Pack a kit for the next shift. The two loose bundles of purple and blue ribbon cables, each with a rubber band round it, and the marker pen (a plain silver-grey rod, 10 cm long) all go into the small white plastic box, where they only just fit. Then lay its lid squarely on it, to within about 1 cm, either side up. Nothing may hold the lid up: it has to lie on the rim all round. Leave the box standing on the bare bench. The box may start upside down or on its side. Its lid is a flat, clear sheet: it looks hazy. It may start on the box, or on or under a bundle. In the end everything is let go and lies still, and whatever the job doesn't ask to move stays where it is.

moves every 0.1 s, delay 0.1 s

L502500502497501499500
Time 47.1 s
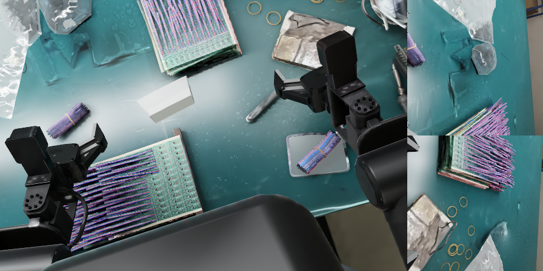C579 R523679319466558574591500541107e569636200 L412679288486558581599504514106e432636162

L504499503495501497500
L508494510490503494489
L511494513485504491489e481518547
L512489519484504491482e483521567
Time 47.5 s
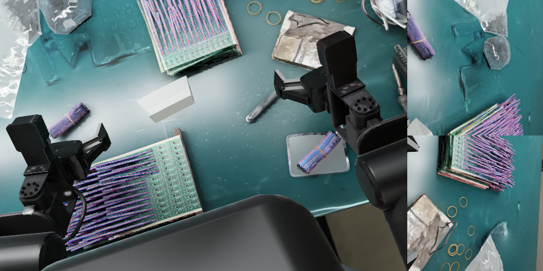C579 R523679319466558574591500541107e569636200 L416681288493569572599498511101e430639169

L510490520482503492489
L513491522481501491484
L509492522480500492489
L512498517474498491484e448481574
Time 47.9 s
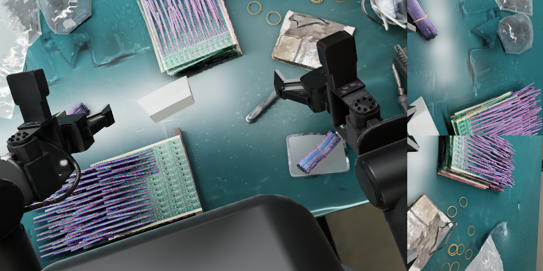C579 R523679319466558574591500541107e569636200 L422679294504583555599489509082e421644194

L514496518469497489489e443471580
L513495520464494490485e441462583
L509498518459492491490e437449585
L505504515455489495486e441440586
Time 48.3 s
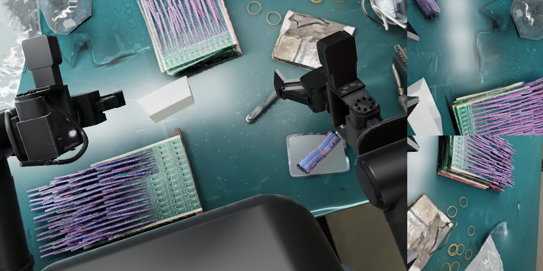C579 R523679319466558574591500541107e569636200 L431679300514591538597480512064e409639211

L499509511455487500491e455436583
L495512510460486505487e475440575
L497511512468487507491e496449566
L500508513478491506490
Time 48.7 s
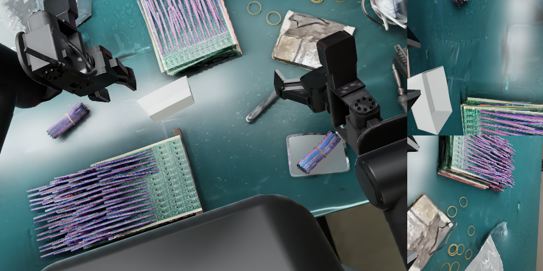C579 R523679319466558574591500541107e569636200 L436681305518598492592486536049e397621237

L504506511484494504494
L504504507489495502495
L501502506493497502500
L499501503497499501500
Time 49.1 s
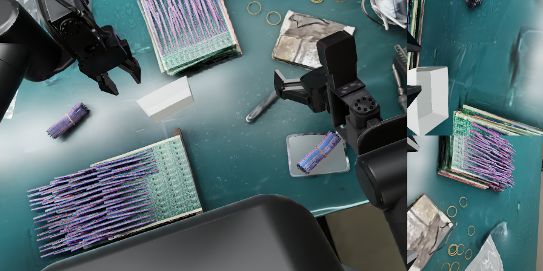C579 R523679319466558574591500541107e569636200 L438684308516595472589498545041e403612251

hold
hold
hold
L499506499
L500512498
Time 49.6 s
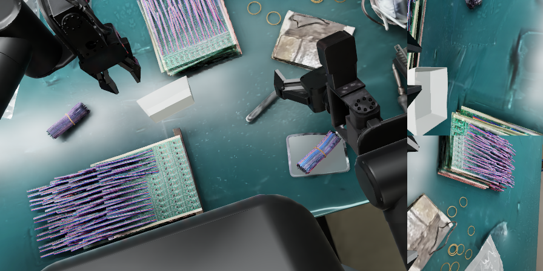C579 R523679319466558574591500541107e569636200 L438684309515594471589500546041e404611253

L503527493
L506538488499501500500e510504503
L506543484499501501493e511505503
L503541486499501502493
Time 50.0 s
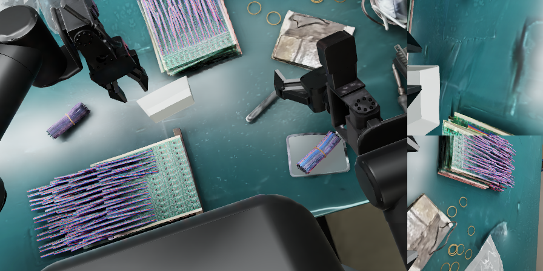C579 R523679319466558574591500541107e569636200 L439695306516594471589499545040e407612254

L504532489499500500492
L504524490
L502515494500500500482
L502510496500501500483
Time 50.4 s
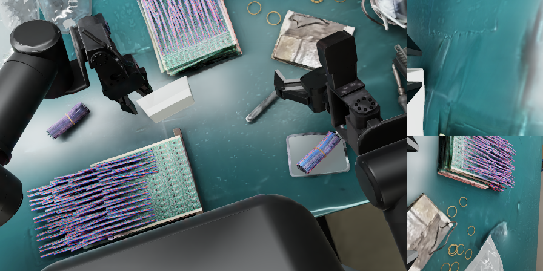C579 R523679319466558574591500541107e569636200 L440707303515594471589500545029e412615255

L502505498500500500474
L502501499500500500482
L501500499500500500492
hold
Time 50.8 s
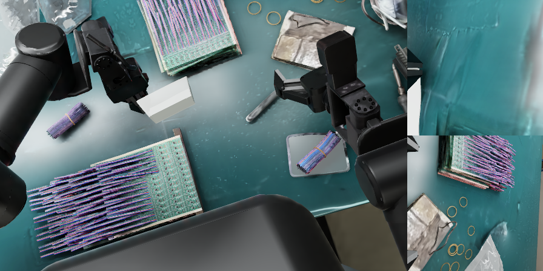C579 R523679319466558574591500541107e570636200 L441708302515595471590500545002e413615255

hold
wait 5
R501500497500496499500 L499494499501500501498
R502501495500493498500 L497488499503500502498
R505502489499485494494 L494477498509501503498
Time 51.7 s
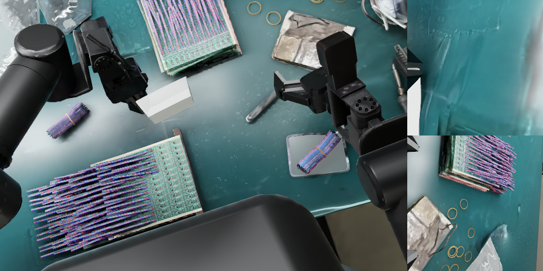C579 R523679318464558573590499545107e573635201 L440707302513595472589501545002e409615252

R507503484498478492494e557480518 L493468498514502504498
R510503481499474490490e563473523 L492472499520504506498
R511503479499472490494 L493480501523505507498
R511506478498472490491 L495487500524505506498
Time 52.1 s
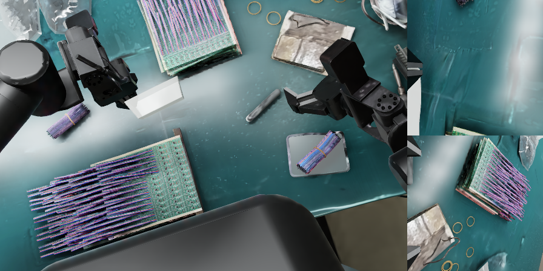C579 R524680312449564557570492571099e591627207 L436697302504600494591499543002e393614240

R512506480499472489494 L494489500524504506498
R511506480499472489491 L494493500523504507498
R511506479499472490494 L495495500523504507498
R511507479498472490491 L495498499522503507498
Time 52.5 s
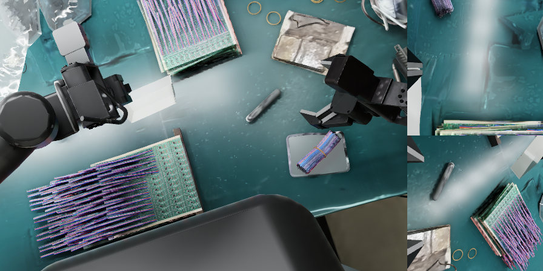C579 R528682303440573533535487593089e607615218 L432692305494595530593495536002e384614226

R511508479498472490494 L495500498522503508498
R510508479499472490491 L495502498522502509498
R510508479499472490494 L495505497521501509498
R510508479498471490491 L495507496521501508498
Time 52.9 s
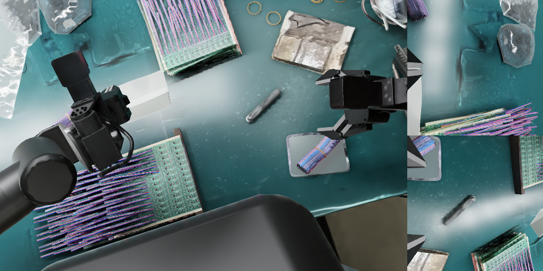C579 R532685294442581507493487599080e615605231 L428691307483578560595496532002e382617216

R510508479498471490494 L494509497521501509498
R510508480499472490491 L493513497521500510498
R509508480499472491494 L494515498521501509498
R507507483498476492492 L496520497517501507498
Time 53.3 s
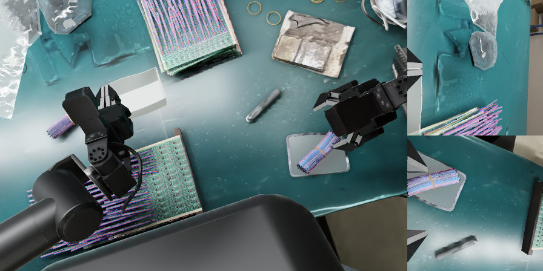C579 R536688284457588483452493587070e617599243 L425692308475550583595498531002e387624210

R506506487499480493495 L497524496513500506498e528526492
R502504492500486496500 L501519497508501504498e522519494
R501502495499491498500 L500515497503500503498
R500501498499496499500 L499505501
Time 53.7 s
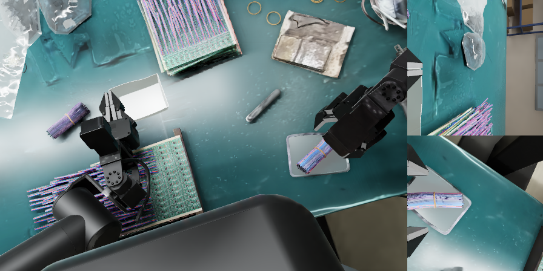C579 R538690279470591472431500572064e615601247 L424699307472534590596500529002e395632208

hold
hold
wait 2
L501503500
L500506500
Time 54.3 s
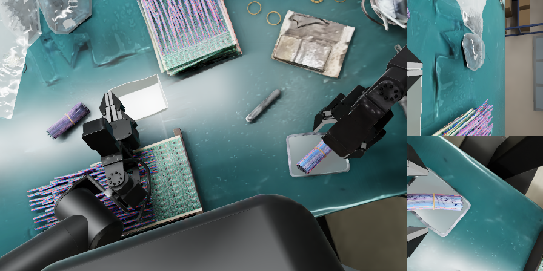C579 R538690279471591471429500571064e615602248 L424700307472533590595501530002e396632208

L500505500
L500504500
L501503500
L501504500
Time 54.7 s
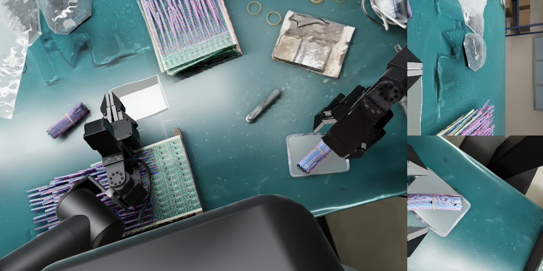C579 R538690279471591471429500571064e615602248 L424701307472533590596501530002e397633208

L501504500
L501505499
L500500500
L500500500500500500498
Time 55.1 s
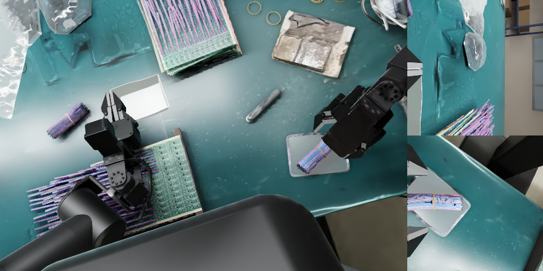C579 R538690279471591471429500571064e615602248 L424702307472532590595500530002e398634208

hold
hold
L500500500500500500518
L500500500500500500518
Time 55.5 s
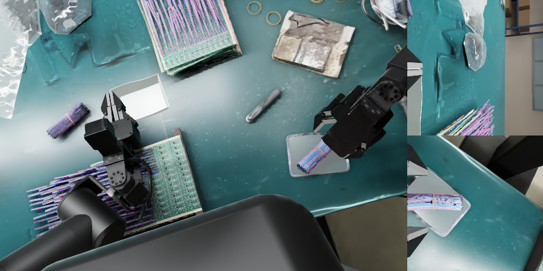C579 R538690279471591471429500571064e615602248 L424702307472532590595500530003e398634208

L501494499500500500517
L501489498500500500506
L501478496500500500508
L502470495500500500507
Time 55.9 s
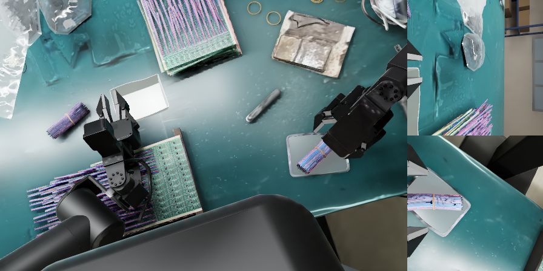C579 R538690279471591471429500571064e615602248 L424699306471533590595500530022e396632208

L502474497501501500507
L502482498
L500492498
L500496500
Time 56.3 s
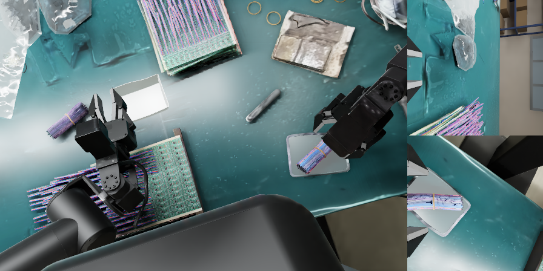C579 R538690279471591471429500571064e615602248 L425690305472532590595500530029e391628206

hold
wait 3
R498507498 L497499499496502501500
R497514496 L494498497493505502500
R493526492 L487493495487511504506
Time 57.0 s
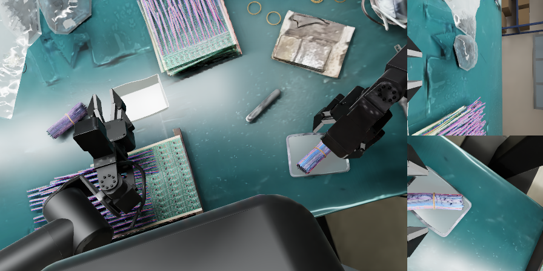C579 R538692279472591471430500571064e614604247 L424690304473535590596502528029e388625206

R490534490 L482492492481516505506
R489531489500500501493 L477488493479518506509
R490524491500500501493 L477487493478519507506
R494515495500500501481 L476486493478519507508
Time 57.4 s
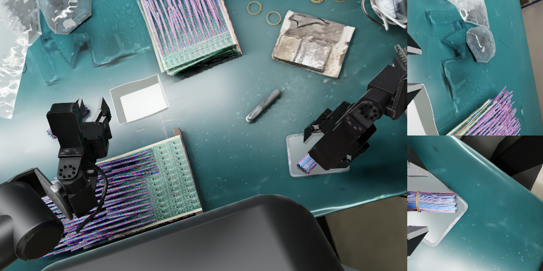C579 R535704275472592471429500571061e610612244 L417689300490559580599514502037e375609204

R496509496500500501484 L475486495479519507505
R498504499500500500463 L474487495479519507508
R498501499500500500471 L474487496479518507506
R499500501500500500481 L474488496479518508508
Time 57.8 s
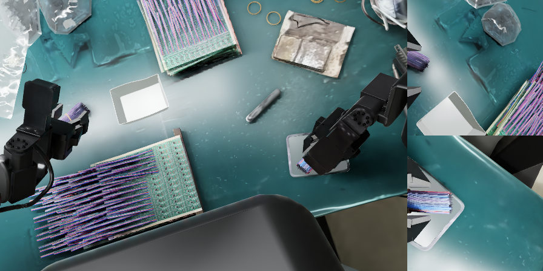C579 R533707274471591471430500571034e608615243 L408687295503583556593518468046e369595205

R500500500500500500486 L473490496478518508506
R500500500500500500486 L474491496478518507508
R500500500500500500486 L475492495478518507506e505496529
L478494495480516507507e505496527
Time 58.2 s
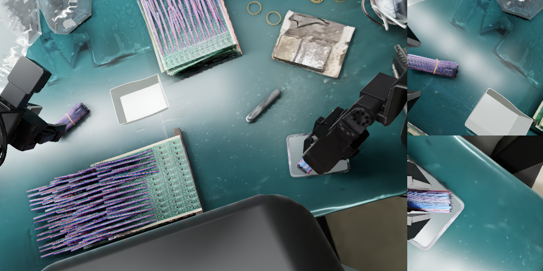C579 R533707274471591471430500571032e608615244 L398684290505597524578511439055e369591214

L482496496483514505505
L487498497488510504500
L491499498493506503500
L497500499497503501500
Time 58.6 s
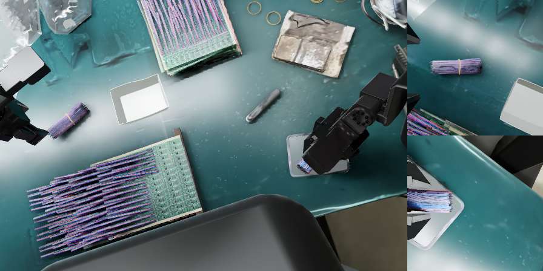C579 R533707274471591471430500571032e608615244 L391683288500600502566501425060e370588222

hold
hold
hold
R500493500
R500486500
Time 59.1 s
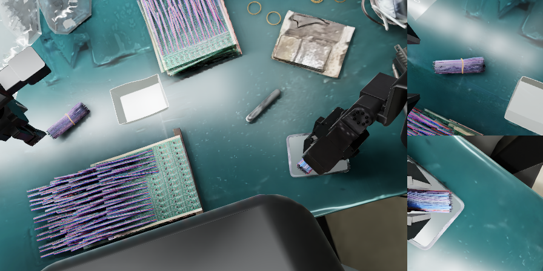C579 R533707274471591471430500571032e608614244 L390683288500600500565500424060e370588223

R495468502
R490455504500502500490
R466463511501505501490
R447478515501507501490
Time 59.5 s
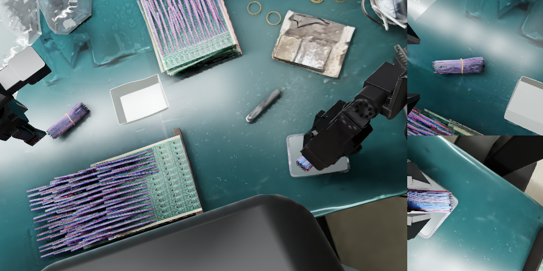C579 R530695275472592472432501573032e609612245 L391683288500600500564500424060e370588223

R431489516501508502490
R429494518501508502490
R429497518500508502490
R430498519500509502490
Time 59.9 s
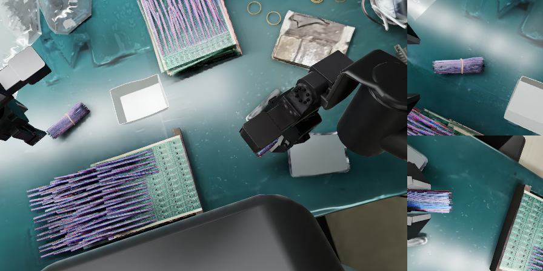C579 R506692282468592476441501581032e593628247 L391683288500600500564500424060e370588223

R430498519500509502490
R430499518500509501490
R431500518500508501490
R431500517500508501490
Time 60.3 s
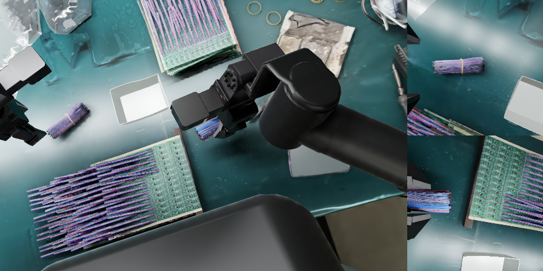C579 R478692289464591481453500588031e568639254 L391683288500600500564500424060e370588223

R432500519500509500490
R431500519500509500490
R439500517501508500490
R447500514501507500490e452485519
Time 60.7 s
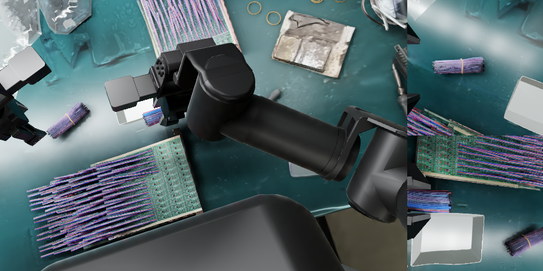C579 R452693296462591485465500594031e543640259 L391683288500600500564500424060e370588223

R464501510500504500490e470485519
R477499509501502500490
R490499505
R496498501
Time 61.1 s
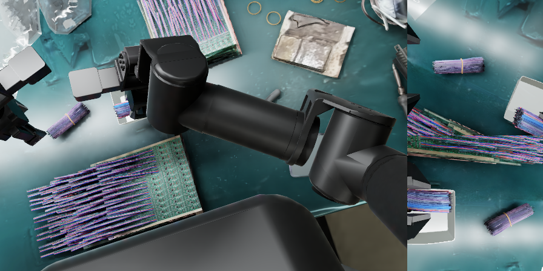C579 R439694300461591488471500596031e531635265 L391683288500600500564500424060e370588223

hold
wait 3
R499502501
R499505502500499500490
R499506504
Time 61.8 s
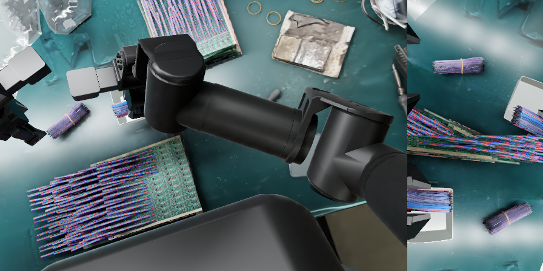C579 R438695300461591488471500596031e530635266 L391683288500600500564500424060e370588223

R499503503e503494511
R500504502e504494512
R502505503
R501506502
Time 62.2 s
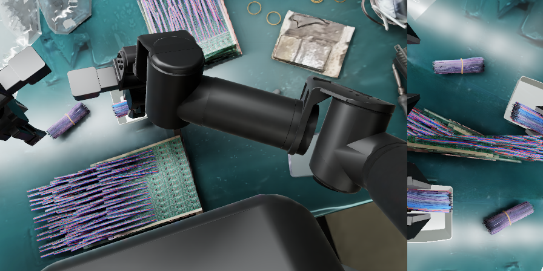C579 R438697301461591488470500595031e531633268 L391683288500600500564500424060e370588223

R501506498
R501505495
R502505493e506498506
R502505493e507497508
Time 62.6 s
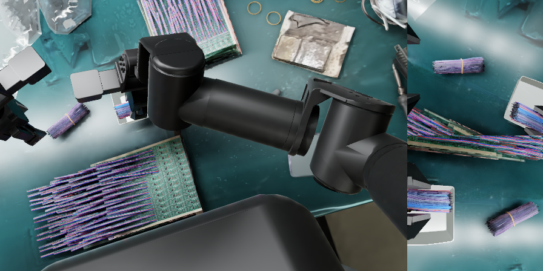C579 R438699300461591488470500596031e531633268 L391683288500600500564500424060e370588223

R503505500
R501506500
R501507501
R500504499
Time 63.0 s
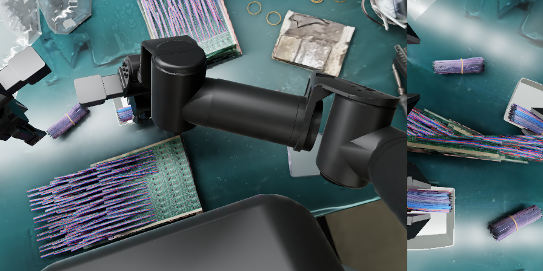C579 R439701299461591488470500595031e532633270 L391683288500600500564500424060e370588223

R500500500
hold
hold
hold
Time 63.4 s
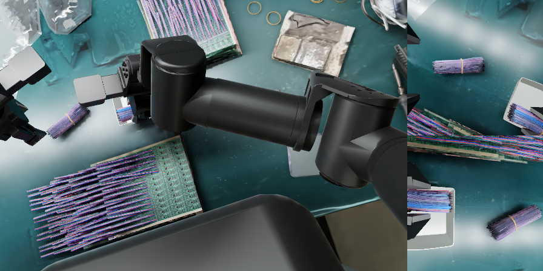C579 R438701299461591488470500595031e532633270 L391683288500600500564500424060e370588223

R500500500500500500514
R500500500500500500514
R500490500500500500511
R500480500
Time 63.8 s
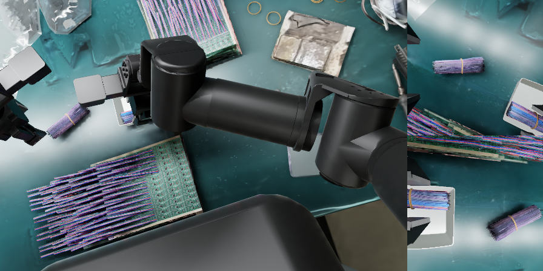C579 R439700299461591488470500595042e533633271 L391683288500600500564500424060e370588223

R499474502e506491515
R500475502e506490517
R500484504
R500494501
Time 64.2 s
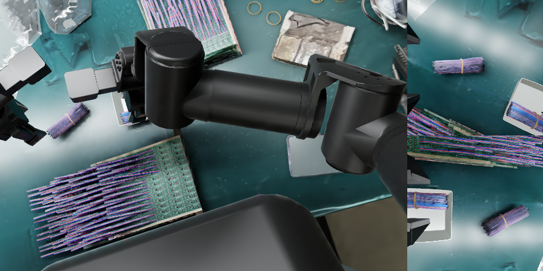C579 R438691299461591488470500595043e534630274 L391683288500600500564500424060e370588223

hold
hold
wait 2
R509500501500498500500 L503506503
R518500501500497500500 L506512506500499500500
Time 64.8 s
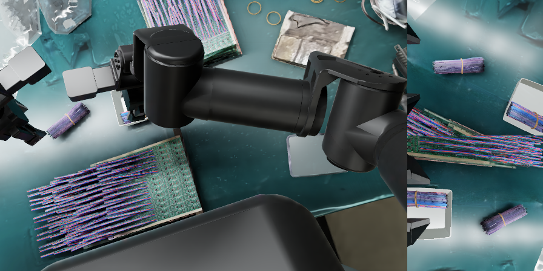C579 R439690299461591488470499595043e536630275 L391683288500600500564500424060e371589224

R539499504500493500500 L514528511499497500500
R554498504500490500500 L518539516499496500500
R565499509500489500500 L516543512499497500500
R566499507500488500500 L510541506
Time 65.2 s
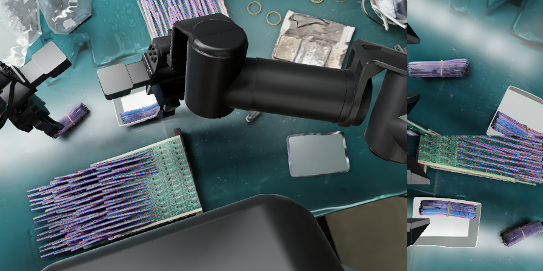C579 R456690300463591483459500591043e552629278 L396694294500600500567501426060e376595231

R569500510501489500500 L504532500499498500495
R568501508501489500500 L501524498499499500495
R569503508500489500500 L499515499500499500482
R568504508500489500500 L499511499500500500485
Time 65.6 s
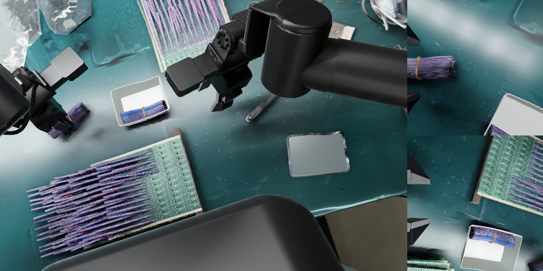C579 R483690302466591477443500582043e575623278 L398705295500600500568500427054e380601234

R562505509500491499500 L500506499500500500464
R555506508500492499500 L500502499500500500471
R537504506501494500500 L501501498500500500481
R525503505501497499500 L500501498500500500487
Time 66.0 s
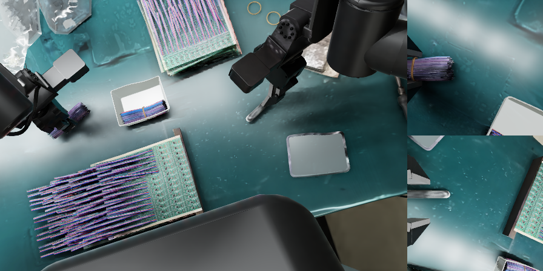C579 R506692305470591472433500574043e590615275 L397707295500600500568500427029e381602235

R509500502 L500501498500500500487
R503500502 L500501498500500500488
hold
hold
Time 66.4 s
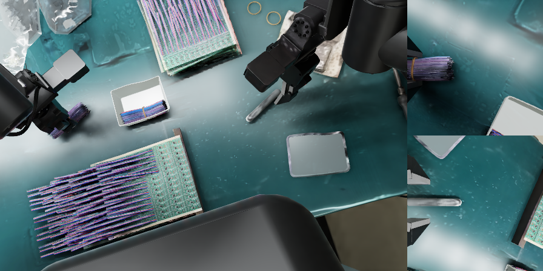C579 R510693305471592472431500573043e593613275 L397707295500600501568501427029e381602234

hold
L500495499
L500490499
L502474502
L503461505
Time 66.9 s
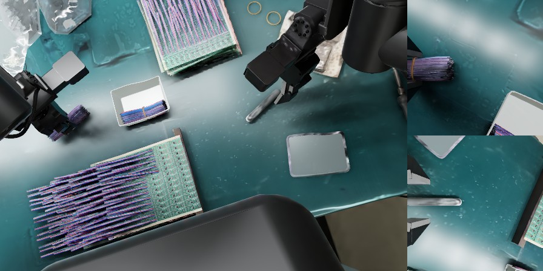C579 R510693305471592472431500573043e593613275 L398705294500600499568500427029e380601234

L520461514501506500490
L535467518501512500490
L551482522501517499490
L554494523501517500490
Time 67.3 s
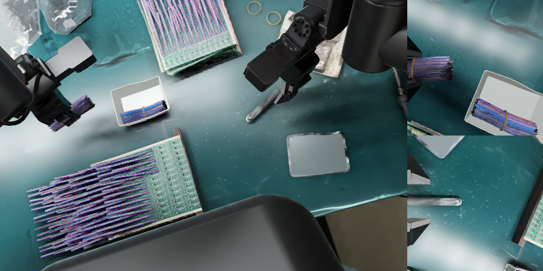C579 R510693306471592472431500573043e593613275 L407693297500600499560499420029e381596238

L557501522501517500490
L555502522501517500490
L546503519501515500490
L539503517501513500490
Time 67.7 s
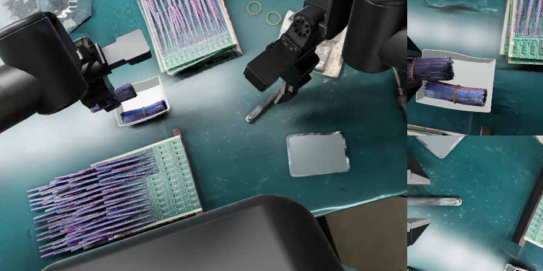C579 R510693306471592472431500573043e593613275 L430694305500600499540499408029e390597250

L524501512501508501490
L515499509501505501490
L505498506e505503502
L502498505e502503500
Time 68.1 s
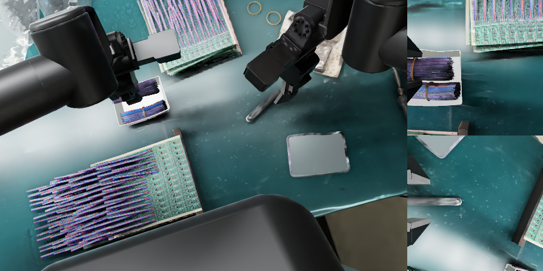C579 R510693306471592472431500573043e593613275 L439695308500600500529500404029e397598256

L501499502
L500498502
L500498503
L500498503
L500498502
L500498502
L500499501
hold
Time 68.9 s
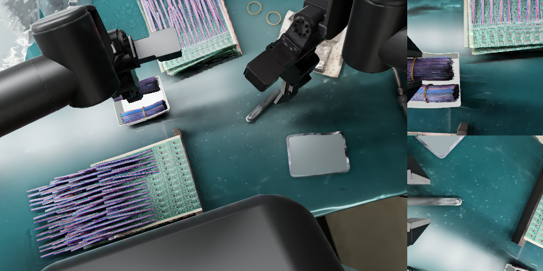C579 R510693306471592472431500573043e593613275 L439695309500600500529500404029e397599255

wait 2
L500503500
L500506500500501500490
L500507499
L499508498
L500509499
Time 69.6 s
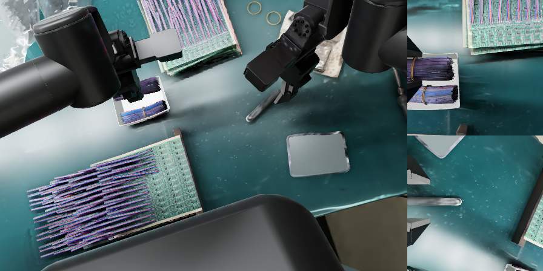C579 R510693306471592472431500573043e593613275 L439696309500600500528500404029e398599256

L500510499
L500509498
L498508501
L498507504
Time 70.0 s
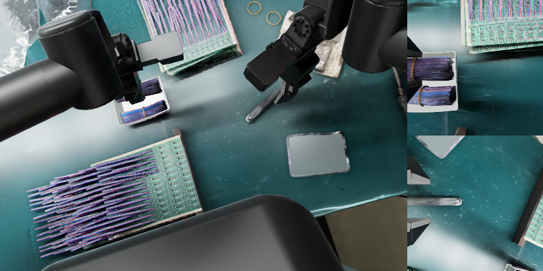C579 R510693306471592472431500573043e593613275 L439699309500600500528500404029e399601256

L498506504
L498506503
L498507502
L498509501
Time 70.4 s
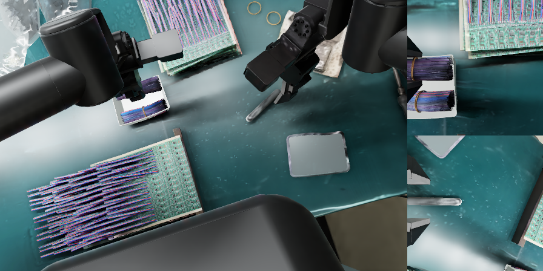C579 R510693306471592472431500573043e593613275 L439701311500600500528500404029e400601256

L499509499
L499505499
L500500500
hold
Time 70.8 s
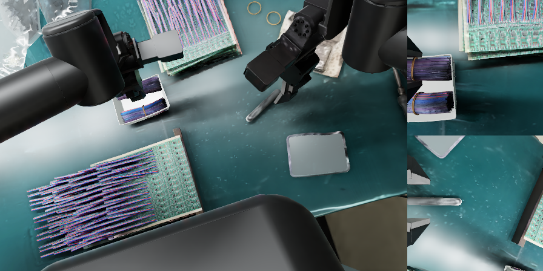C579 R510693306471592472431500573043e593613275 L439702312500600500528500404029e401602256

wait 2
L500500500500500500514
L500499500500500500514
L500490500500500500511
L500481499
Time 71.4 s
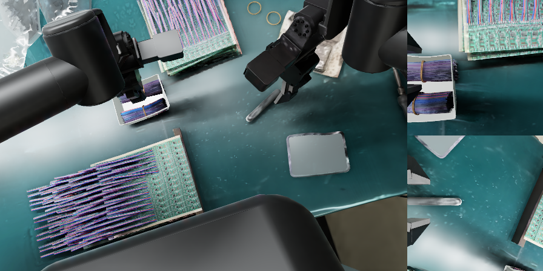C579 R510693306471592472431500573043e593613275 L439702312500600500528500404040e401602256

L499475500
L499474501
L499484501
L500495500
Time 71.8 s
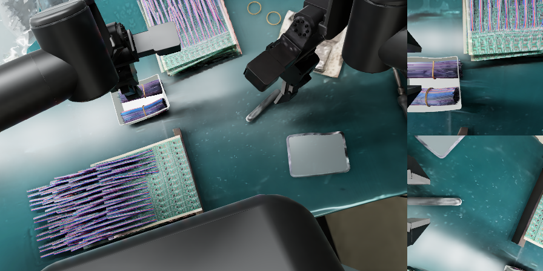C579 R510693306471592472431500573043e593613275 L439693312500600500528500404041e398598257

L499501498
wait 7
R499507498 L493498501500500500505
R497514496 L486495503500500500505
R493527491 L467489508500500500517
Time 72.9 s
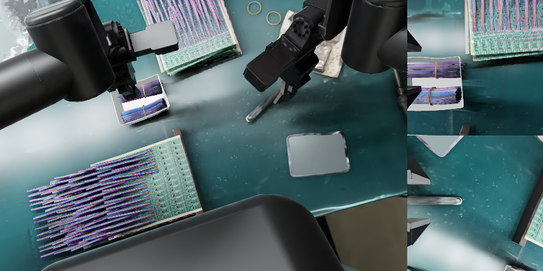C579 R509694306471592473431500573043e592614274 L437692311500600500528500404044e396596256

R491536488 L454485511501500500515
R492533487499500500496 L440484514501499501526
R494526490 L439485513501499501519
R496517494499500500483 L436487514501499501528
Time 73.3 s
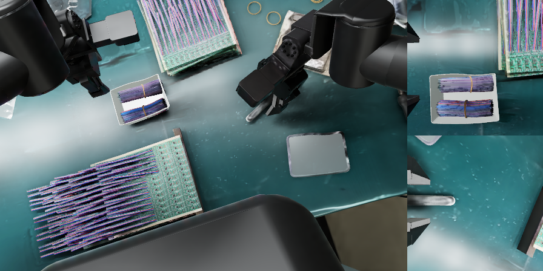C579 R506706302470591473431499573042e587619273 L420687315501600499528499404068e389591251

R497512495499500500485 L436489513501499501519
R499506498500500500465 L444492512501499501523
R500502498500499500472 L452494510500499501514
R500501498500499500484 L468496507500500501512e497503495
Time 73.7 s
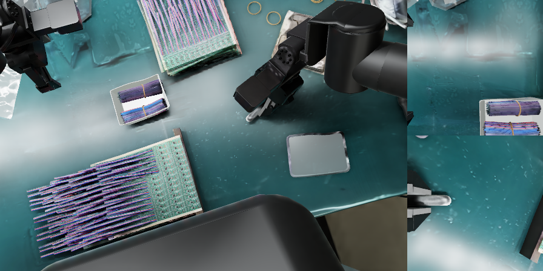C579 R505710301470591472431500573015e585621273 L397684319501600500528500404097e383587247

R500501499500500500488 L477497505501499501506e498504496
R500501499500500499488 L492500502
R500501499500500499488 L497500501
R501501499
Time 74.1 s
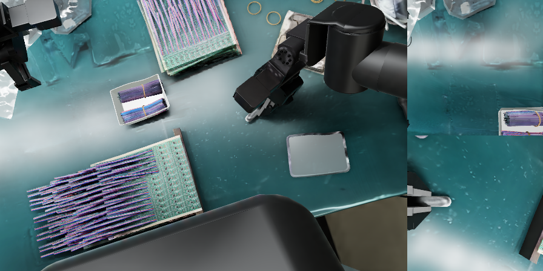C579 R505710301470591472431500573013e585621273 L390683320500600500529500404106e383588246

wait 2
R501493499
R501487500
R495470501500501501490
R489456504
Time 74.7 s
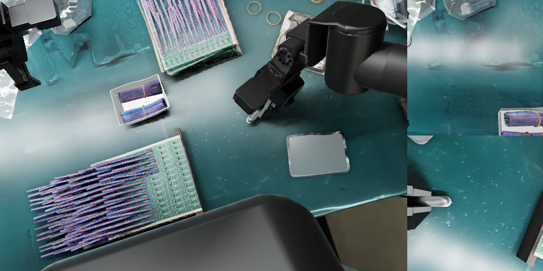C579 R505707300471591471431501572013e586620273 L390683321500600501529501404106e383588246

R465461507501506501490
R446475507501510501490
R432487502501511502490
R432494504501511502490
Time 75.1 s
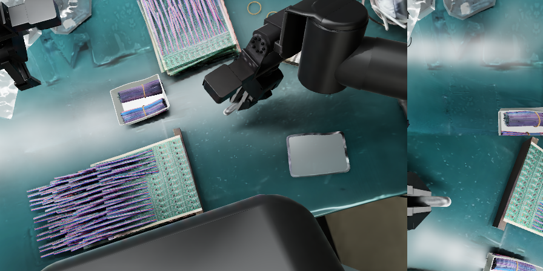C579 R491695301469592475439501579013e580621276 L390683321500600501529501404106e383588246

R431499503500511501490
R432500504500512501490
R431501504500512501490
R432502504500512501490
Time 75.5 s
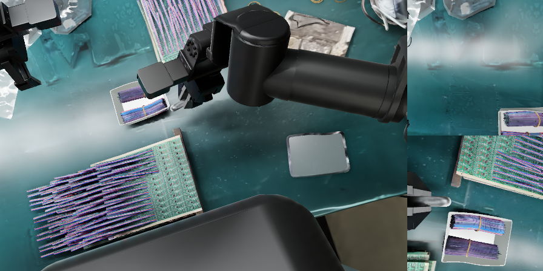C579 R464696303464591481454500589013e558628277 L390683321500600501529501404106e383588246

R440501503500510500490
R448501503500509500490
R465501504500506500490
R478500503499504501490
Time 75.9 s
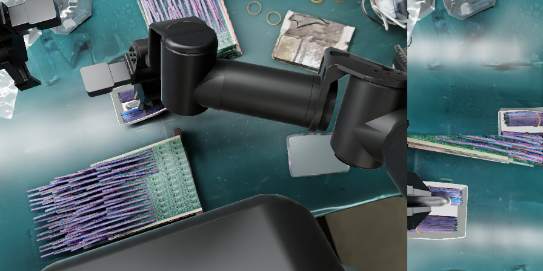C579 R441697303462592486466500594013e536630276 L390683321500600501529501404106e383588246

R491499504
R496497502
R498497502
R498498502
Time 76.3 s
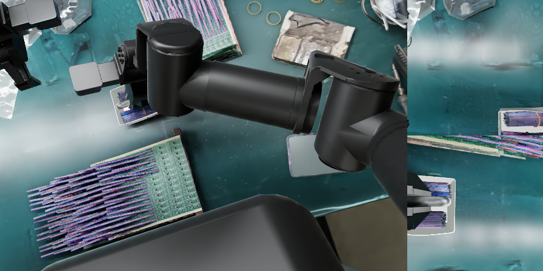C579 R438698303462591487468500595013e531629275 L390683321500600501529501404106e383588246

R498498502
R499497502
R499498501
hold
hold
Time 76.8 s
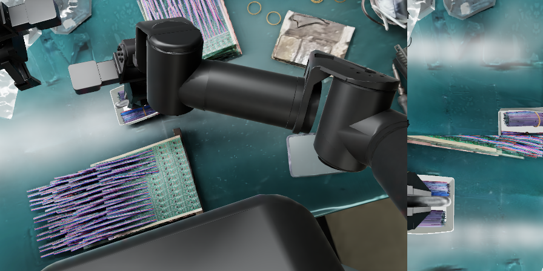C579 R437697304461591487468500595013e531629275 L390683321500600501529501404106e383588246

hold
R501502502
R501505503
R501507503
R500507501
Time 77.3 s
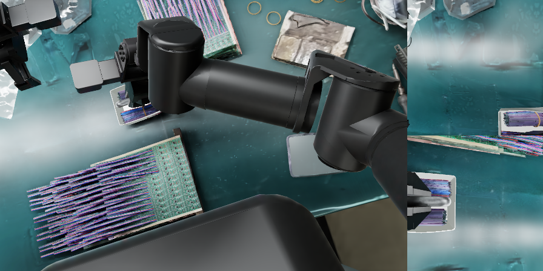C579 R438698305461591487469500595013e531629275 L390683321500600501529501404106e383588246

R499507499e499496505
R500508498e500495506
R502509501
R502509500
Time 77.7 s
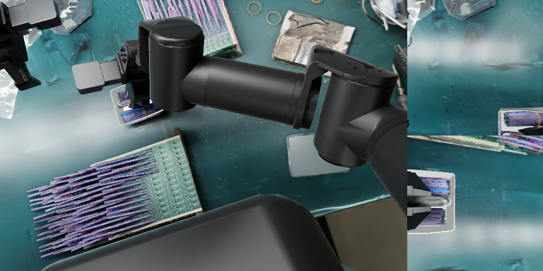C579 R437701305460591487469500595013e531628276 L390683321500600501529501404106e383588246

R501509499
R500507498
R501506498
R501504498e500497503
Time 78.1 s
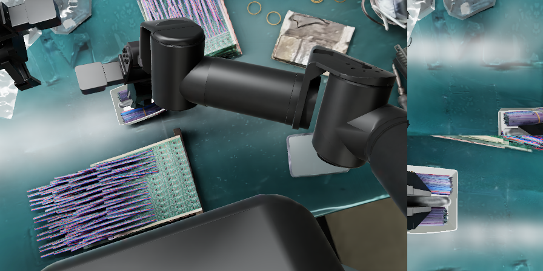C579 R437703305460591487469500595013e530628276 L390683321500600501529501404106e383588246

R500500500
R500500500500500500490
hold
hold
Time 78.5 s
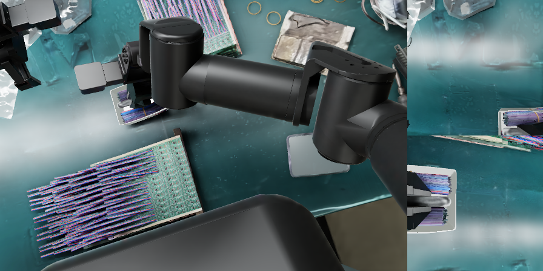C579 R437703305460591487469500595013e530627277 L390683321500600501529501404106e383588246

R501501499500500500514
R501500499500500500509
R501490500500500500507
R500481500
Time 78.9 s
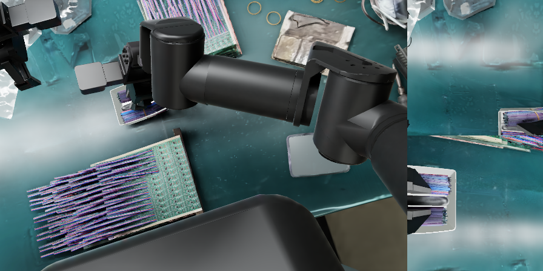C579 R437702305460591487469500595021e531627278 L390683321500600501529501404106e383588246

R499475501
R499474501e506490513
R499484502e504491511
R500493503
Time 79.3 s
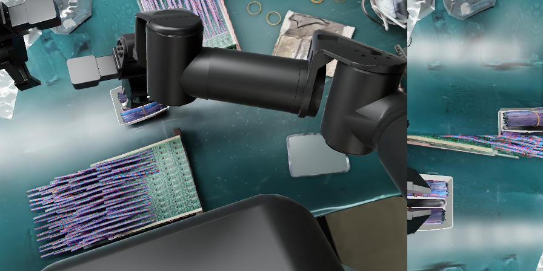C579 R437694305459590487469500595021e533625280 L390683321500600501529501404106e383588246

hold
hold
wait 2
R508500497
R516500495500501500500
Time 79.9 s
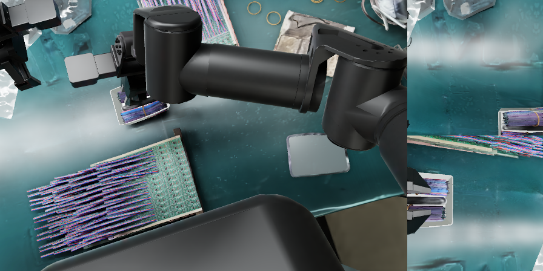C579 R437693305460591487469500595021e535625281 L390683321500600501529501404106e383588246

R534501489500503500513
R547500485500504500513
R557501482499504500519
R560500481499504500513
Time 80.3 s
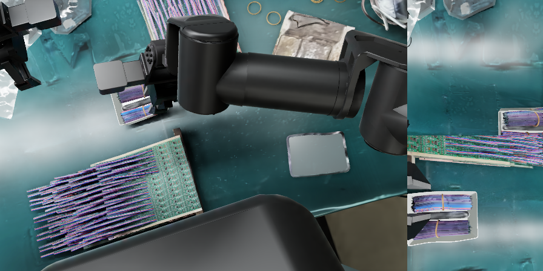C579 R452693301460591489473500596034e549627279 L390683321500600501529501404106e383588246

R562501480500504500519
R561501480500504500513
R562502479499504500519
R562502480499504500513
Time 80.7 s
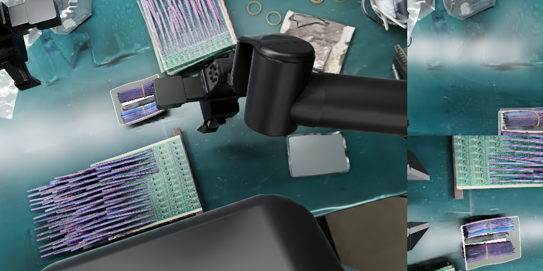C579 R477693294459591491478500598055e573628272 L390683321500600501529501404106e383588246

R562503480500504500519
R562504481500504499513
R563505480499504499518
R562505481500505500512
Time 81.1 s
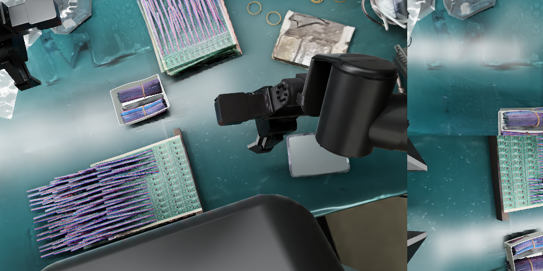C579 R502694286459591493484500599076e596620261 L390683321500600501529501404106e383588246

R563506481500505499518
R564507479499504499513
R556506482499503499516
R550507485499503498510
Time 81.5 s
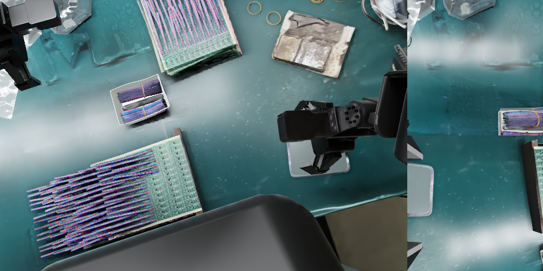C579 R525696279458591496490500599096e613602252 L390683321500600501529501404106e383588246

R534505490500502498509
R524504493
R509501496
R504501500
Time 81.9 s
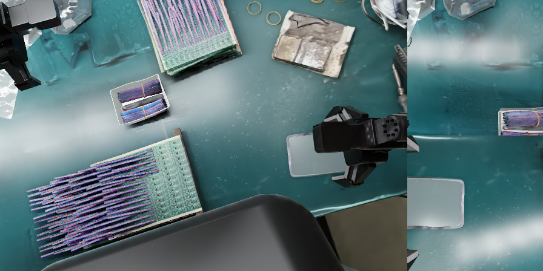C579 R537698275460591497492500600106e618590252 L390683321500600501529501404106e383588246

hold
hold
R496505501
R492511501
R485524500
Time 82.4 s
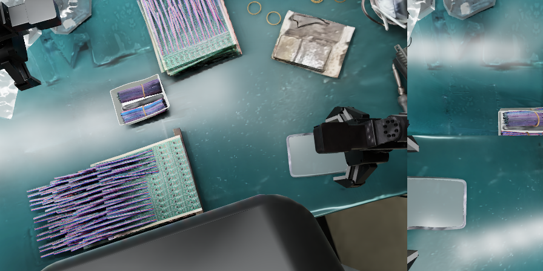C579 R537699276460592497492500600106e617592252 L390683321500600501529501404106e383588246

R481534500499501501500
R484534499
R492530500
R496520500
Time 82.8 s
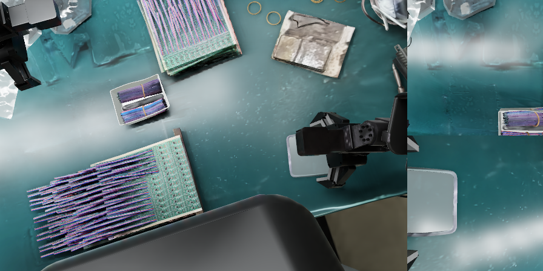C579 R532711276459591497493500600106e613605248 L390683321500600501529501404106e383588246

R498513499
R498506500
R499503499
hold
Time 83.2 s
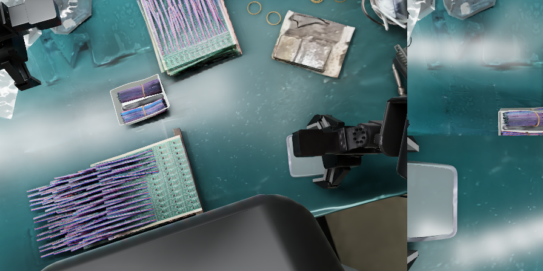C579 R531716276459591497493501600106e611610247 L390683321500600501529501404106e383588246

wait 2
R499501500
R500503500
R500504500
R500504499
R500503500
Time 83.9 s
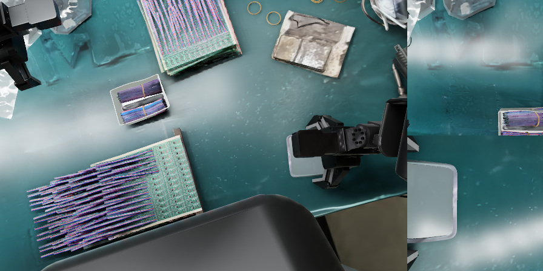C579 R531717276459591497493500600107e610610247 L390683321500600501529501404106e383588246

R500500500
R500500500
hold
hold
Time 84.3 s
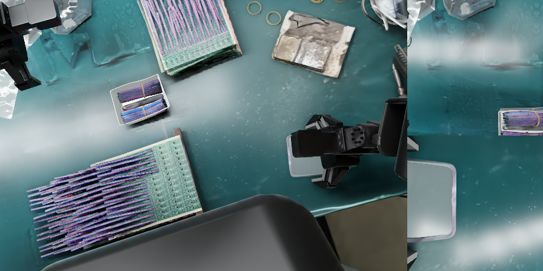C579 R530717276459591497493500600107e610610247 L390683321500600501529501404106e383588246

R500498500500500500493
R500495500500500500493
R501494500500500500485
R501495500500500500489
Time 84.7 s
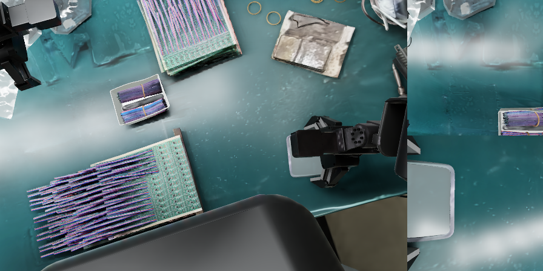C579 R530716276459591497492500600101e610610247 L390683321500600501529501404106e383588246

R501497501500500500481
R501500499500500500485
R501500499500500500488
R501500499500501500488
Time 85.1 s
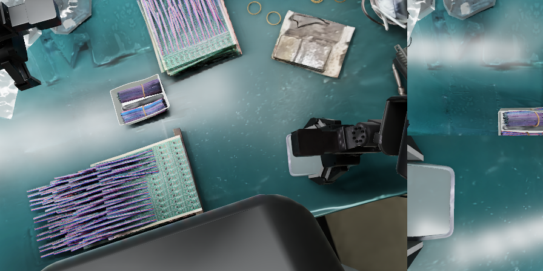C579 R530715276459591497492500600092e611609247 L390683321500600501529501404106e383588246

R502501499500501500488
hold
hold
hold
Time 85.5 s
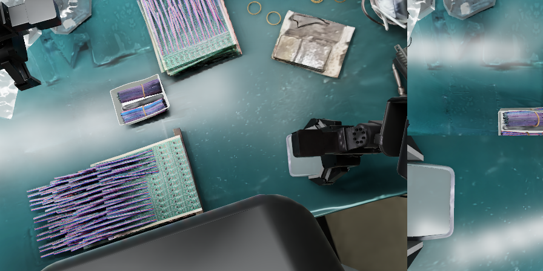C579 R530715276458591497493500600092e611609247 L390683321500600501529501404106e383588246

hold
R501493500
R501486500
R494468503
R490455504500499500490
R468459512501496501490
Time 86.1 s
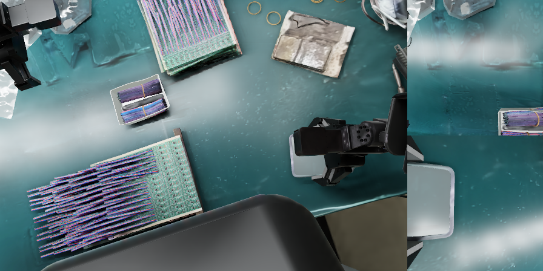C579 R530707275460591496493501600092e612606249 L390683321500600501529501404106e383588246

R449471519502495501490
R433484523502495502490
R429493523501495502490
R428498524501495502490
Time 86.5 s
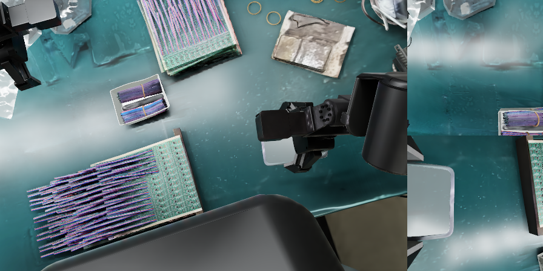C579 R512698281461592494487501599092e603616254 L390683321500600501529501404106e383588246

R429498524501494502490
R431499524501494501490
R431500524501494500490
R431501524501495500490
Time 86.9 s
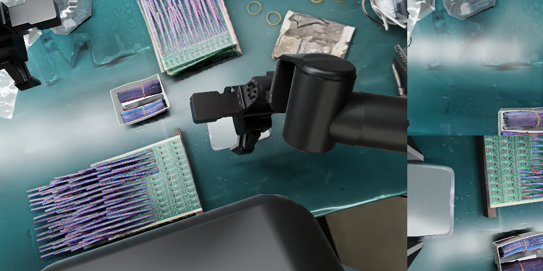C579 R485699290461591491480502598092e580628266 L390683321500600501529501404106e383588246

R432502524501495501490e434507522
R433503524501494501490
R433504523501494500490
R440503521502495500490
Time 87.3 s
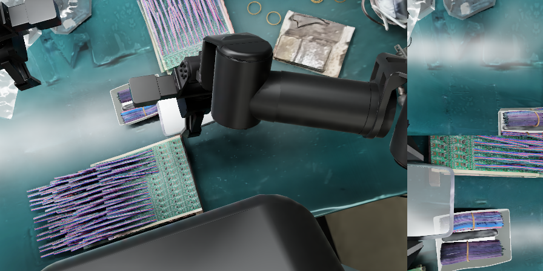C579 R459702298461591487473502596092e554631275 L390683321500600501529501404106e383588246

R447502519501496500490
R464502513
R476499509501498500490
R489499504
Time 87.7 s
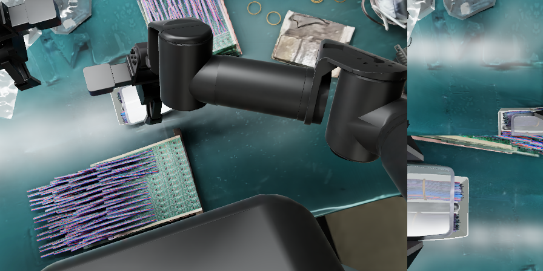C579 R441703305462592487469501595092e534627278 L390683321500600501529501404106e383588246

R494498501
R497498500
R497498500
R497498500
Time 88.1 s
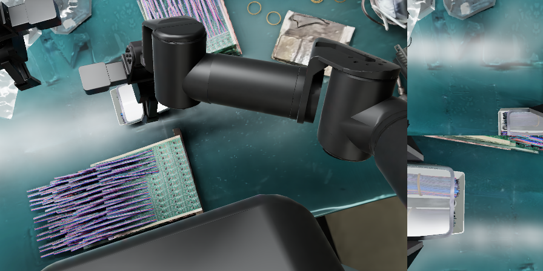C579 R440704305463592487468501595092e532627278 L390683321500600501529501404106e383588246

R497497500
R498498500
hold
hold
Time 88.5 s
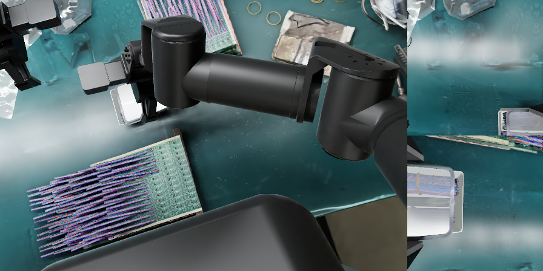C579 R439703305462592487468500595092e531626278 L390683321500600501529501404106e383588246

hold
R497500499
R494501498
R493502497
R494502498
R494502498
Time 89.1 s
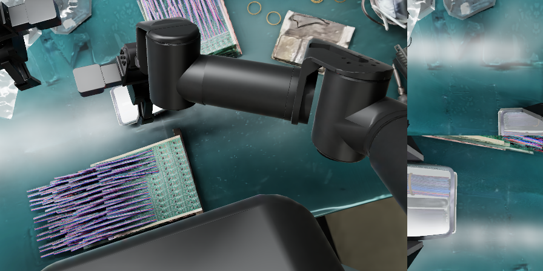C579 R437703304462592486467501595092e529626278 L390683321500600501529501404106e383588246

R495502499
R497503500e497495505
R500505501e499494506
R502506503
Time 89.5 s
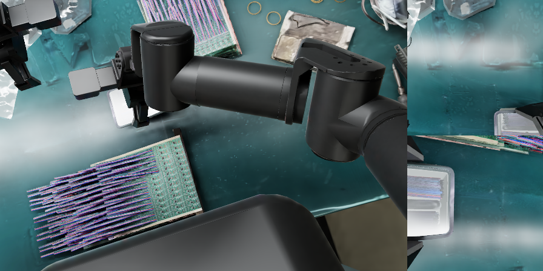C579 R435704303462591486467501595092e527625278 L390683321500600501529501404106e383588246

R503508503
R500500500500500500490
R500500500
hold
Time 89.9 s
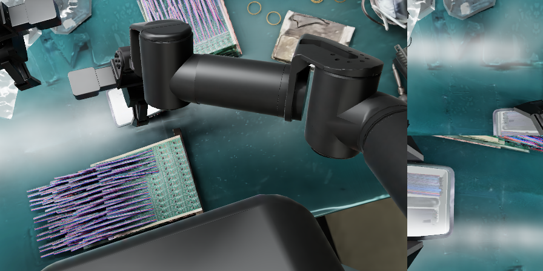C579 R434704304461591486467500594092e527625279 L390683321500600501529501404106e383588246

hold
R501500500500500500516
R501500500500500500516
R504493501500500500513
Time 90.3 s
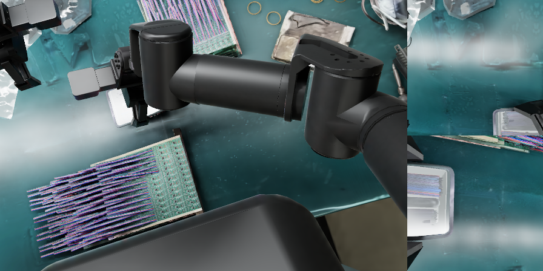C579 R434704303461591486467500594098e527624279 L390683321500600501529501404106e383588246

R507486503
R512472506
R515461508
R512465509e520488518
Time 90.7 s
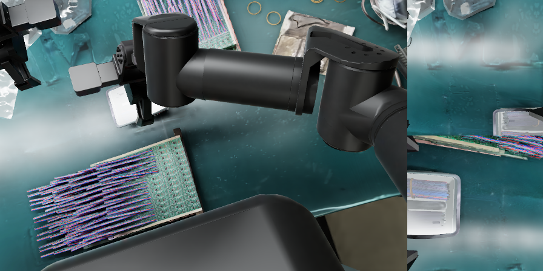C579 R438697304462592486467501594107e532624282 L390683321500600501529501404106e383588246

R508474506e514489514
R505488504
R502496501
hold
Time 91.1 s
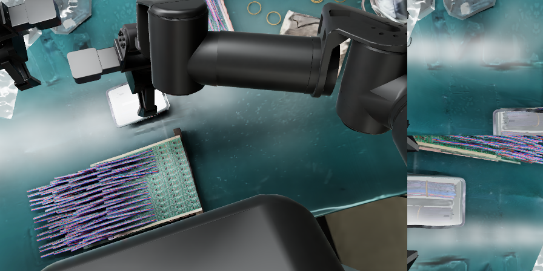C579 R441689306461591486467500594107e537621286 L390683321500600501529501404106e383588246

hold
hold
hold
hold
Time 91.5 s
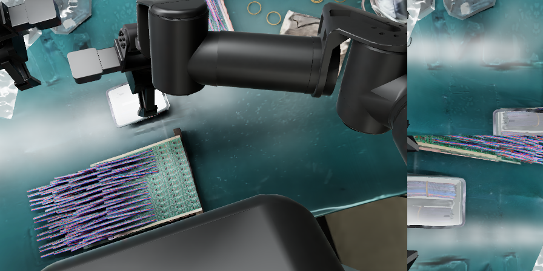C579 R441689306461591486467500594107e537620286 L390683321500600501529501404106e383588246

hold
hold
hold
hold
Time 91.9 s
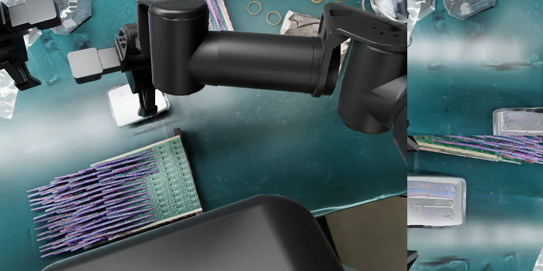C579 R441689306461591486467500594107e537620286 L390683321500600501529501404106e383588246

hold
hold
hold
hold
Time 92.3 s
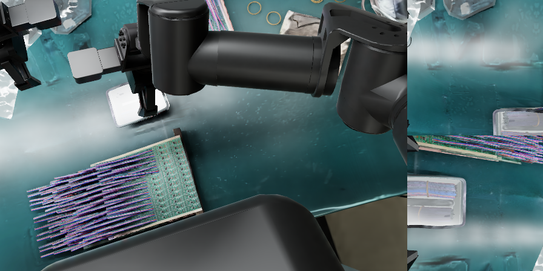C579 R441689306461591486467500594107e537620286 L390683321500600501529501404106e383588246

done
